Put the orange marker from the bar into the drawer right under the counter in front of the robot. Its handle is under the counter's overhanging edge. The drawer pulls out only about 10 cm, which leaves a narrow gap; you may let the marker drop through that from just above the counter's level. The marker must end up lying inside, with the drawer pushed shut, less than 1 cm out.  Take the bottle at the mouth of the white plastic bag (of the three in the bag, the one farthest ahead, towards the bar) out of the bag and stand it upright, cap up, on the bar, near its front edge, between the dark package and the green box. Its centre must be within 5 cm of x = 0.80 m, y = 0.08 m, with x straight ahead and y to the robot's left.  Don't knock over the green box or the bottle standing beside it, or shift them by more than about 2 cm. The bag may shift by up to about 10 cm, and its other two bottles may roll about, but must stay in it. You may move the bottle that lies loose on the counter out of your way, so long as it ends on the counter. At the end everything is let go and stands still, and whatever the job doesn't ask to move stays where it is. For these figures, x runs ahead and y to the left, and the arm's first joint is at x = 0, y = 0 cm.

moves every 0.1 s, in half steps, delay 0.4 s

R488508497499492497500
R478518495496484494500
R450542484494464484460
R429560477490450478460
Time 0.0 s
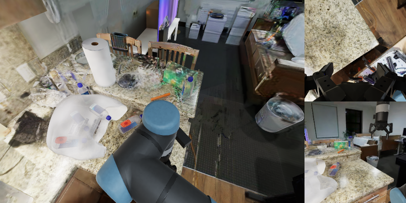C549 R505632290502600501558500419085

R402580470487432470460
R391588469486424468460
R384596466485418465469
R386596467485420465480
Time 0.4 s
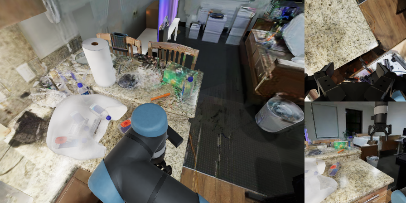C549 R500636289508600500568494427075

R386594467485420465494
R386596467485420465500
R386596467482418466500
R386598467483420464500
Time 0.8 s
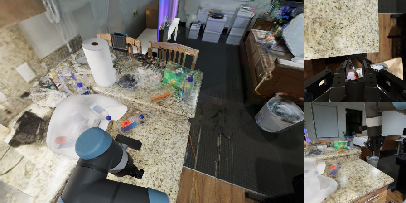C549 R481652284529596500590473467024

R386596467483418464500
R386598467485420465500
R389596468483420464500
R391596469485422465500
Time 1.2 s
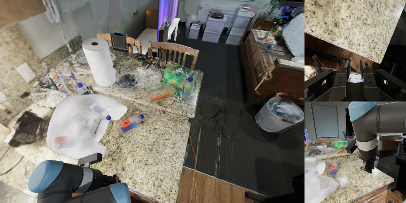C549 R460668278546588511586452517021

R423594481487436470500
R450594493488448477500
R495584511493470486500
R515574520495482491500
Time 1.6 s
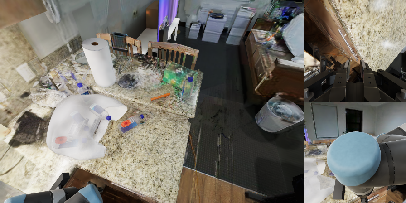C549 R439685273555578530555440558021

R529552519
R525536513
R515518505
R511510500
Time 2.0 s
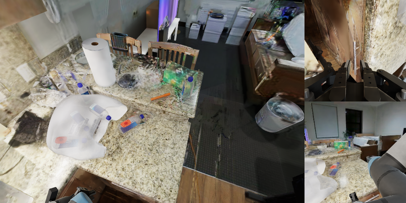C549 R431700273554574542527438574021

R505504498
R505502498
R503502497
R503502497
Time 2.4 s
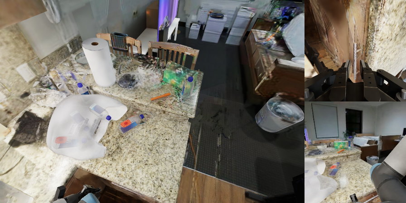C549 R434706276553573542526438574021

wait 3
R505510504506500496500
R509518509513500495500
R520540520529502489500
R526556525539502487500
R528570530546504481500
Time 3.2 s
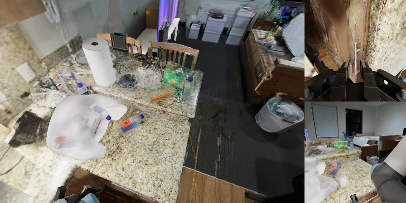C549 R435706276554573542525438575021

R526570531545502483500
R517560530536504483500
R513550525527504488500
R505532518517504492500
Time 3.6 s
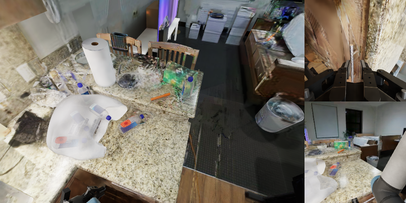C549 R438714280559560553521424562021

R503522512512502497500
R499510506
R498504504
hold
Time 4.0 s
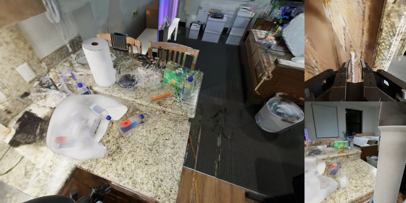C549 R442724285566541563515411543021

hold
hold
R499502502
R501502503
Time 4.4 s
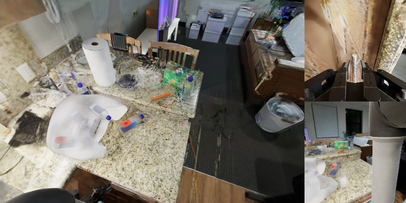C549 R442726286567538564514409540021

R505504504
R510506507
R515510511
R518512514
R518512514
R520512515
R514510508
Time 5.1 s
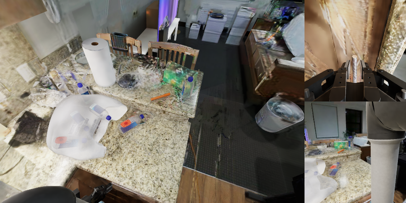C549 R443727287566538564514409539021

R509510504
R503506497496498500500
R502504496495498502500
R500502491489496504500
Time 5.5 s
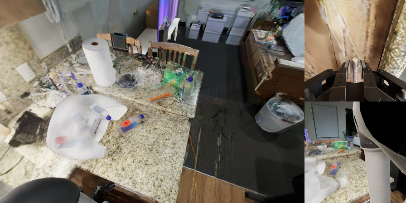C549 R446729290566538564514409539021

R499500488486494507500
R497498483481494509500
R495498482478494510500
R494498480476498509500
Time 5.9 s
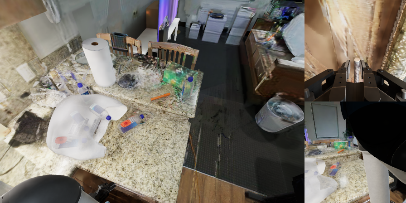C549 R447730289565540564515410542021

R495498478476498509500
R492498473474500510500
R491498470474500510500
R489498466469500510500
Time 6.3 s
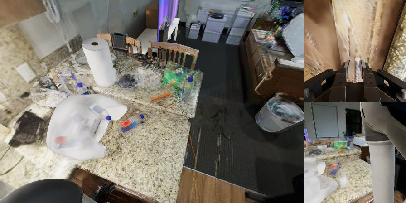C549 R446729287561551561517417552021

R488500464469500510500
R486500459468500512500
R485500454469500510500
R486500452474500508500
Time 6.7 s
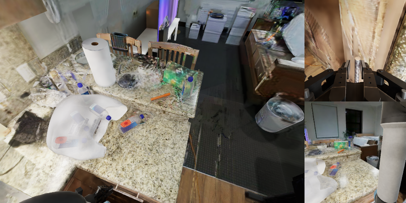C549 R444729282557563552522427565021

R485500454480500506500
R488502464487500505500
R491502472489500504500
R496502485
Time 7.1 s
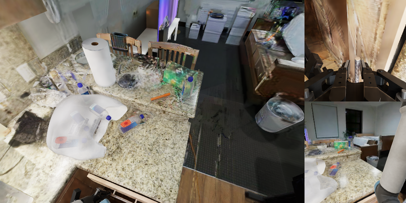C549 R442729275553575539526442577021

R497500492
hold
hold
R495494496
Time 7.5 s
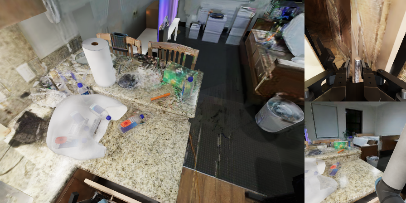C549 R440729270551580532528449582021

R493488495
R487468494
R483454495502498501500
R480422500501494503517
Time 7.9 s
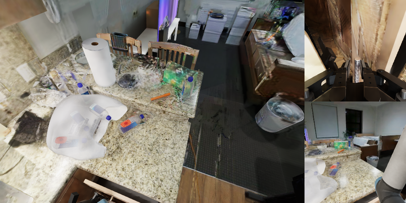C549 R440729269551580532528450582021

R485402504498492504517
R498380523493488506515
R512376538490486507500
R532384567490482509500
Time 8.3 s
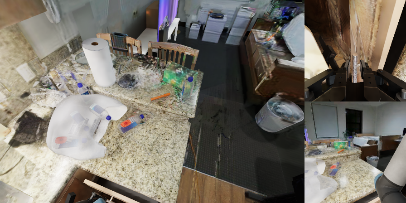C549 R438723268551580532528450582022

R543396585488482508500
R559412609487480510500
R565416621484478511500
R570422628486478511500
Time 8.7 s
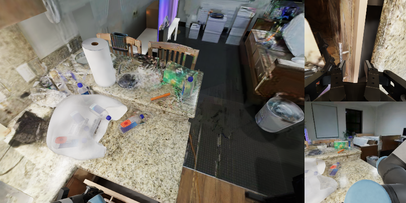C549 R438702273546583532523454586038

R570420628484478511500
R570420628485478509500
R570420628485478509500
R571422626485478509500
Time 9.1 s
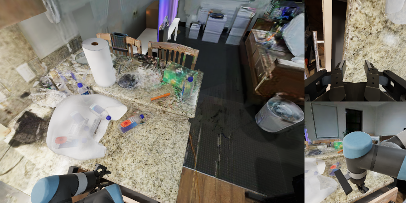C549 R449687292536588530514463592038

R571422626484478511500
R571422626484478511500
R570422628484478511500
R572436628485478509500
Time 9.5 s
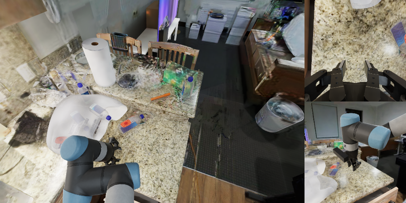C549 R461672315527593526502473596038

R572448628487480510500
R574472629487482510500
R574486629488484508500
R575504632488484508500
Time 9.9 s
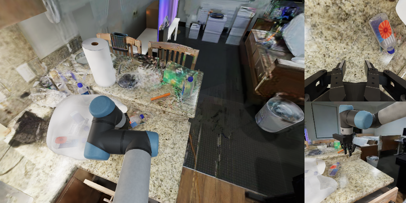C549 R474658338518596519490482598038

R575508632489484506500
R575512632490484509500
R575512632490484509500
R575514632490484509500
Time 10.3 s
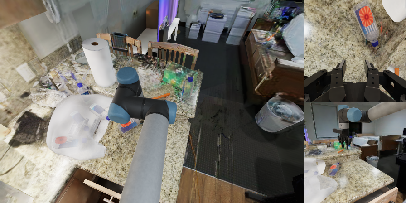C549 R487653361511599513480489597038

R575512632489484506500
R569512620489486506500
R562514611490488507500
R546512579493490506500
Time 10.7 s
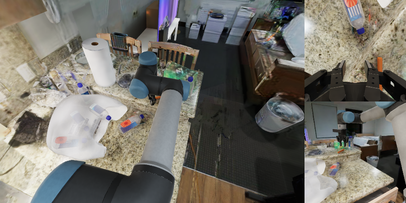C549 R500654385505600508471494595038

R533508554497492503500
R516506523
R507504510
hold
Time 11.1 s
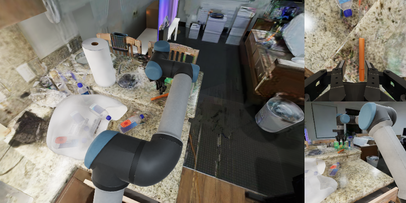C549 R512656407501600502463499593038

hold
hold
R500514500
R500526500
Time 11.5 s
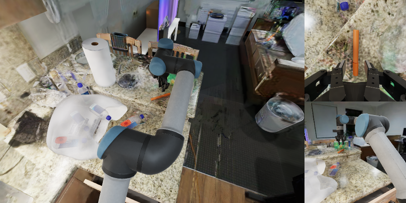C549 R515657411500600501460500592038

R499554502
R498568504500502500500
R497570503
R497558501
R496538500
R496524500
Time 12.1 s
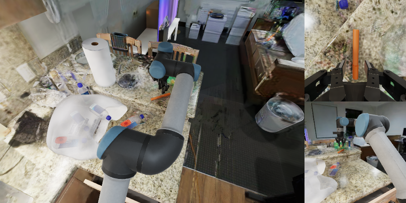C549 R515664412500600500460500592038

R496506500
R496500498
R496494498
R496494498
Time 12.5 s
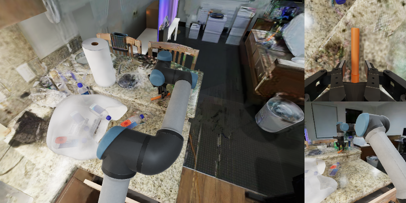C549 R515674412500600500461500592038

R496496500
R496494500
R497496501
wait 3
R500498500500500500462
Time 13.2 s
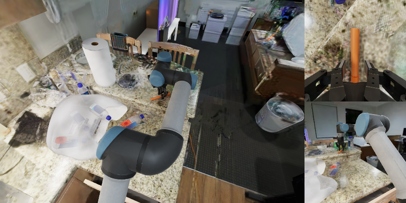C549 R515675412500600500461500592038

R500498500500500500462
R500498500500500500464
R500498500500500500480
R500500500500500500483
R500500500500500500483
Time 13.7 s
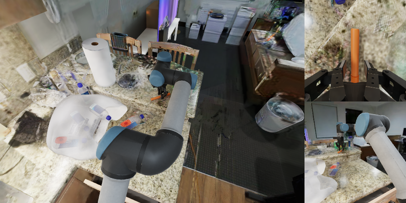C549 R515675412500600500461500592028

R499492497500500500483
R497486497
R492464483
R489448471500502500490
R475442438500508500490
R463450416500512500490
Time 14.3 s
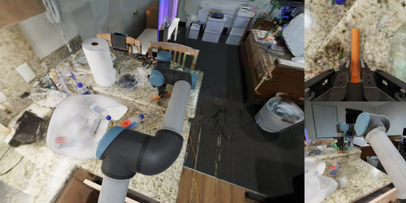C549 R515674412500600500461500592017

R444472385500520500490
R436488373500522500490
R428502361500526500490
R431504360500526500490
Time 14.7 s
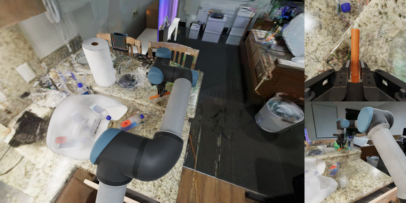C549 R512665405500600500464500593017

R429506359500528500490
R429508359500528500490
R429512359500528500490
R431514360500526500490
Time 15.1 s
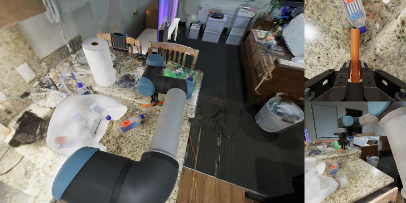C549 R500663382500600500477500597017

R432528363500524500490
R431538364500524500490
R432550367500522500490
R432554367500522500490
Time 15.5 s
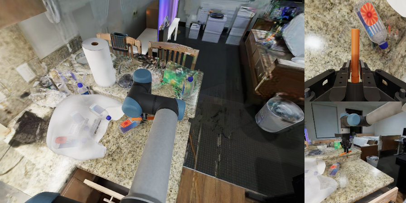C549 R488664356500600500494500600017

R432558367498520499490
R434560368498522499490
R434560368500520500490
R435560366500522500490
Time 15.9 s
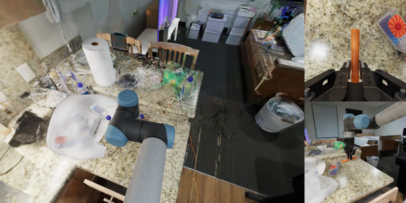C549 R475671332500600501509499600017

R439560377500518500490
R445562388498518499490
R459566414500512500490
R471570432500508500490
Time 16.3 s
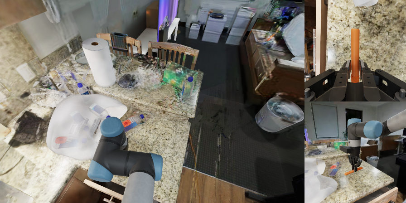C549 R463681308500600500522500598017

R486568459
R489564471
R494546484
R495534487
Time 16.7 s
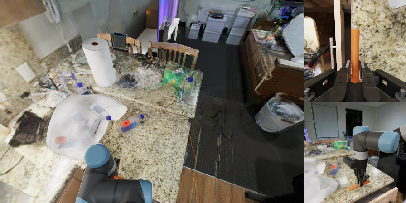C549 R454692290500600500532499595017

R499516493
R501512494
R502506496
R502506496
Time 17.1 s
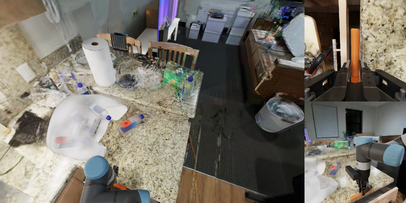C549 R452701285500600501532499595017

R501504498
R501504498
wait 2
R501500498500500500514
R500500500500500500512
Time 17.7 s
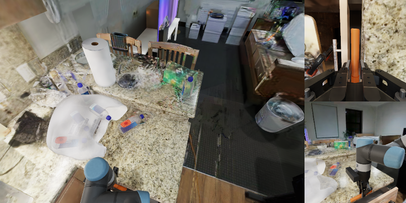C549 R452703284500600501532499595017

R500500500500500500512
hold
hold
hold
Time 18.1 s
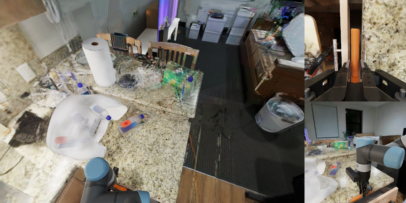C549 R452703284500600500532499595021

hold
hold
hold
hold
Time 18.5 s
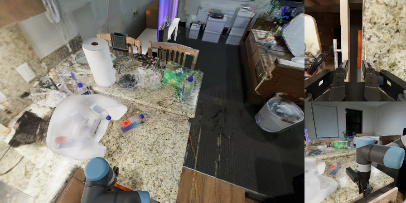C549 R452703284500600500532500595029

hold
hold
hold
R491506491503502493500
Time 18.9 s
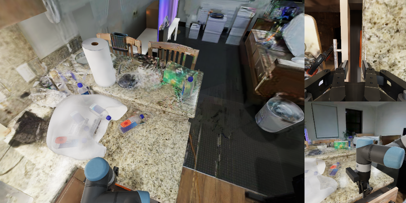C549 R452703284500600500532500595029

R479512482506502485500
R454526460514504469493
R438536446520506459493
R425546432525508448494
R425546432526508446500
R446554445527506453500
R467558461528506462500
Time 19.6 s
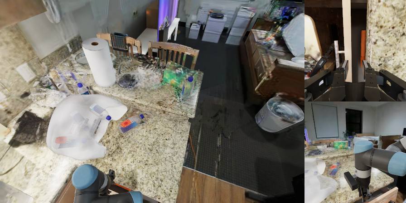C549 R447706280513599506534490594025

R502564486525504478500
R518564499522502486500
R528556510514500493500
R525546509509498495500
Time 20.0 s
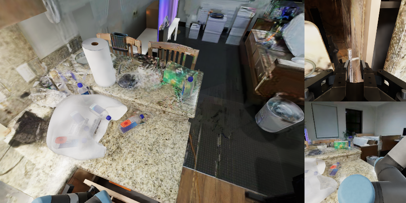C549 R436714270542588521531464588022

R518530508
R515522505
R511512509501500498492
R510508511503500497492
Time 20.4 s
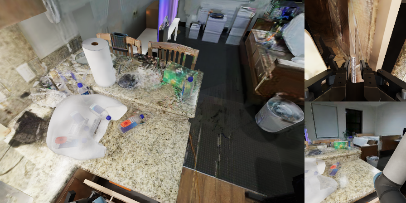C549 R438724270550581531529451582022

R513504525511500494493
R515502535518500493500
R517502540526500490500
R518502539529502489500
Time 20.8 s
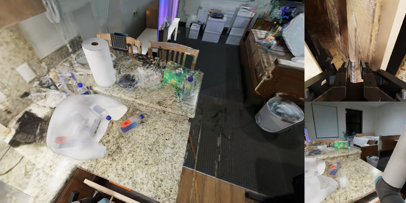C549 R440728272550580533528449581018

R516504533529502489500
R514504528529500489500
R511504525526498490500
R510502522526500490500
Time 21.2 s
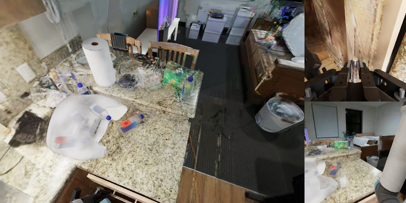C549 R442728278553573542526438574014

R509502519524500491500
R507502518524500491500
R507502518522500490500
R506500516520502489500
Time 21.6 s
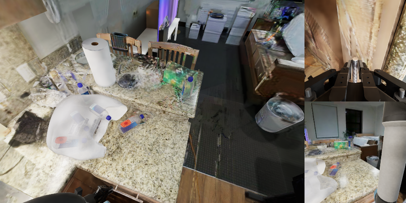C549 R444728284558561554522424562014

R505500513517504490500
R504500511515504491500
R503500508510504493500
R502500505506504496500
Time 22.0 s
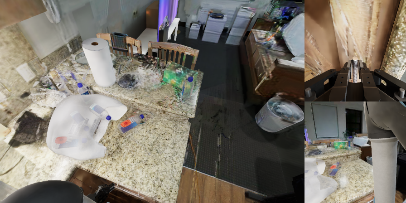C549 R446728287561549562517415550014

hold
hold
hold
hold
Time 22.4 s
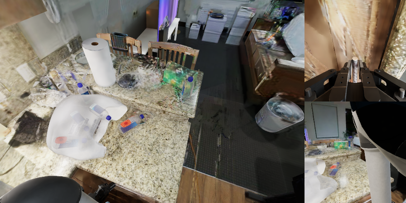C549 R447728289565541564515411542014

hold
R498498499
R492494492500498500508
R487490485498498499508
R478476475492496503507
R473464466486496507500
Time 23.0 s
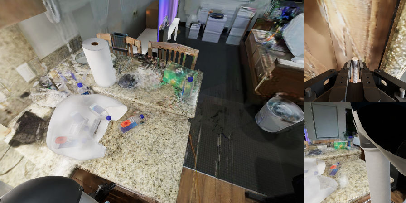C549 R447728289566540564515410542014

R477438459478494519500
R482422457475492526500
R494394464475488541526
R500380471477484551526
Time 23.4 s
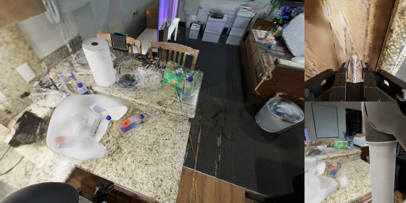C549 R444726287565542563514411544022

R509380504482484560524
R509392530486482562512
R507422582489486559500
R502442613491486555500
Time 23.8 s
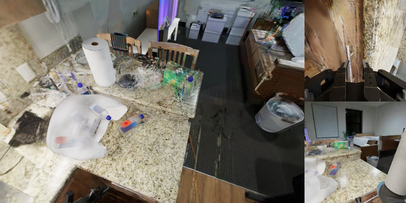C549 R441710280551562559527423557030

R502466648491488551500
R501470656493486551500
R500476662491486549500
R498476661491488549500
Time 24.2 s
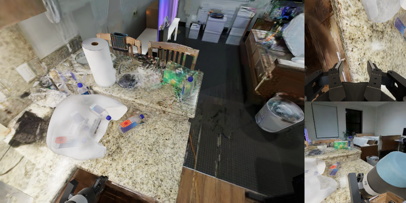C549 R442692288518580557546442567048

R499474664491488549500
R500474662491488551500
R499478659491488549500
R496482656492488547500
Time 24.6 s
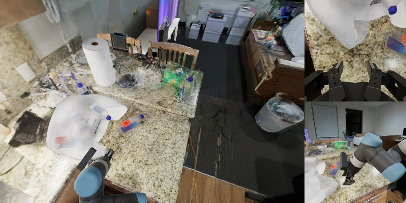C549 R442687316488584553555462574048

R490500646493490541500
R486514636494490534500
R481534612494494524500
R479540596497496516500
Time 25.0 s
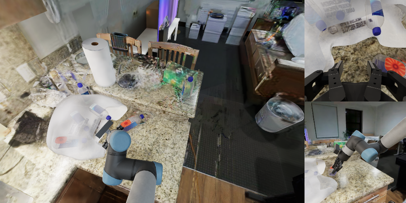C549 R442682345459578546558483580048

R482536564498498510500
R485526544499498508500
R493512516
R495506507
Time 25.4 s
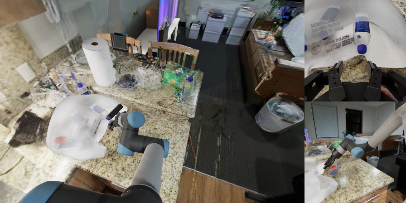C549 R440685368442570541556497583048

hold
hold
hold
R489508504
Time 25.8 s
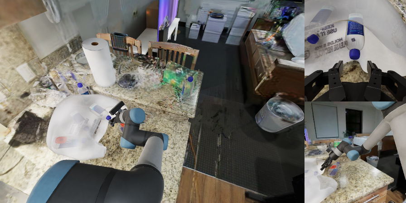C549 R438689376439568540555500583048

R483516508
R470532519
R462542527
R458546530500502500500
R463542525
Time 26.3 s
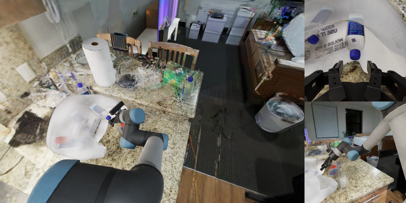C549 R437690376439568540555500583048

R473528516
R482518512
R492508503
R497504503
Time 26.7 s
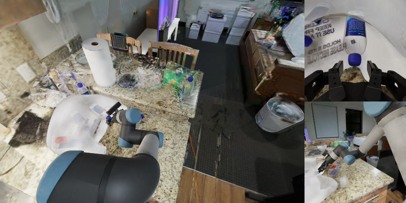C549 R431697381439568540556500583048

hold
hold
hold
hold
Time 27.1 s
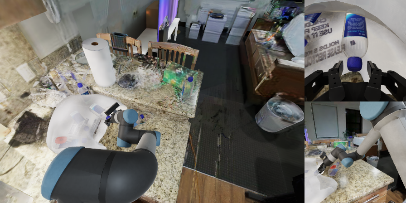C549 R428700382439568541556500583048

R498502499500500500460
R498500499500500500460
R500500500500500500460
R501500498500500500470
R501500498500500500471
R500500500500500500471
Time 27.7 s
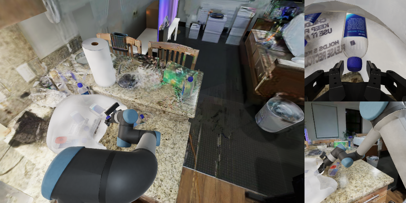C549 R428700382439568541556500583038

R500498500500500500471
hold
hold
hold
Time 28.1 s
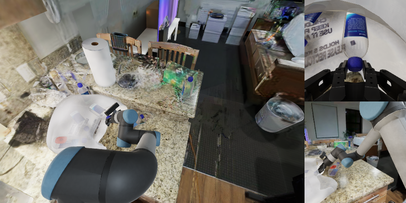C549 R427700382439568541556500583029

R499494487499492497490
R499488473500484496490
R496472439497464492490
R495460417496452489490
R508444407493450482490
R523440414491458476490
R554432447485488465490
R574430476482512457490
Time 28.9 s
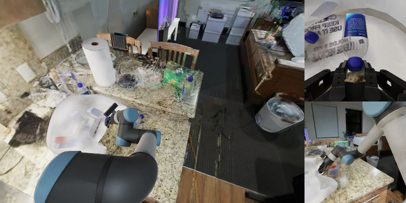C549 R427698375436571531544500590029

R596426510482538448490
R603426519480544445490
R602416526484534447490
R598406526484520451490
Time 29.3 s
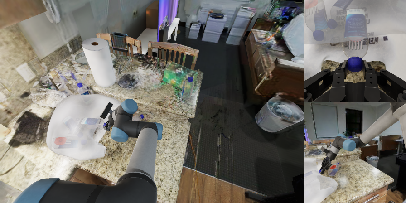C549 R432687362445583512526503597029

R587388526490490458490
R583378526491470461490
R576370525491450465490
R577368528490444467490
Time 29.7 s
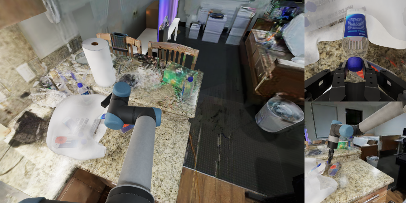C549 R450674364478597510548502588029

R578376537491444465490
R583386545493446462490
R591410567496454450490
R596428580499460443490
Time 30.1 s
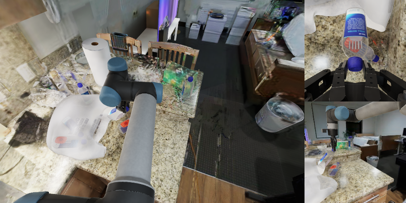C549 R466652369501600502530498595029

R600456599503466438490
R602466606506470437490
R594486608506474446490
R587496604507478455490
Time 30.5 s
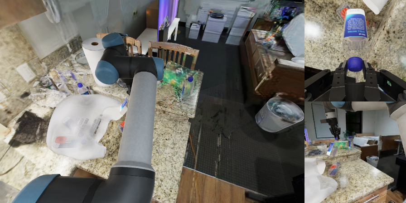C549 R481632378527596502498498600029

R570512588504484476490
R560520577502488486490
R541520551501494494490
R529516537502496496490
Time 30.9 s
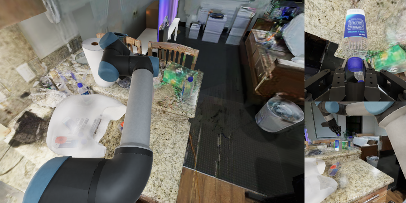C549 R499627396559580513479500598029

R514508517
R509504509
R504502502
R504502502
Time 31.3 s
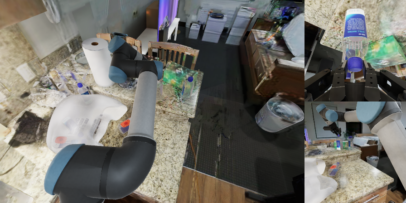C549 R508630408565573519472501596029

R504502502
R504500502
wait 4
R502510501
R500516500
R500522500
R500522500
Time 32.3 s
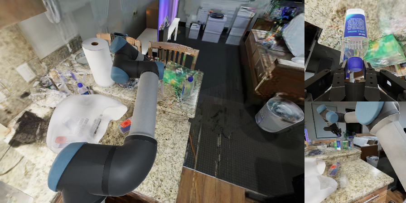C549 R510630410565573519471500596029

R500516500500500500521
R500508500498500499521
R498502499498500499521
R498502499500500500513
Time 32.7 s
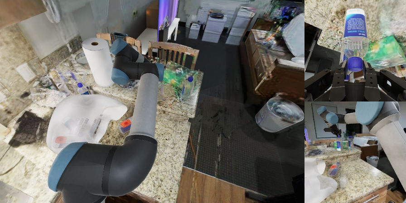C549 R510633410565573519471500596029

hold
hold
hold
hold
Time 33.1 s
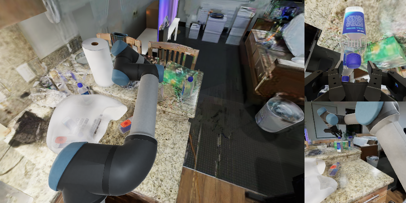C549 R510634410566573519472501596049

hold
R493488497
R485478495
R467454490500500500535
R455434489500500500535
R444414484500500500533
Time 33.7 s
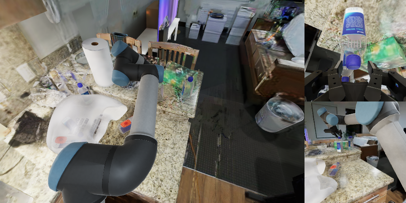C549 R510635410565573519472500596050

R442406483501500498521
R452422485501500498508
R465442491
R483476499
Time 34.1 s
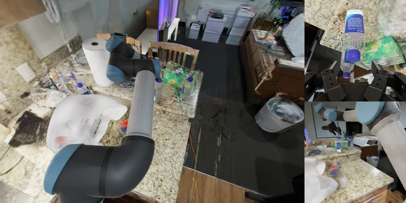C549 R504627408565573519472501596071

R491494500
R498506504
R499504502
hold
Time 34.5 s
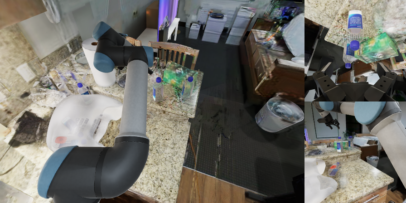C549 R496613405566573519472500596085

R499504502
hold
hold
hold
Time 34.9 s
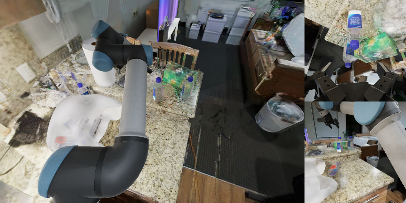C549 R496613406566573519472500596085

hold
hold
hold
hold
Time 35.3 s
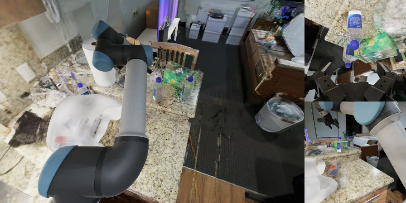C549 R496613406566573519472500596085

hold
hold
hold
hold
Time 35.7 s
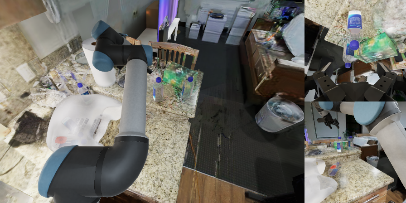C549 R496613406566573519472501596085

hold
hold
hold
hold
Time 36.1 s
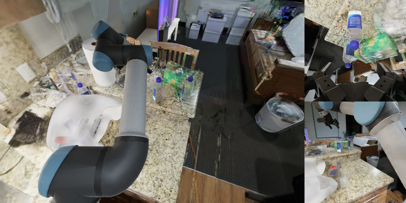C549 R496613406566573519472501596085

done
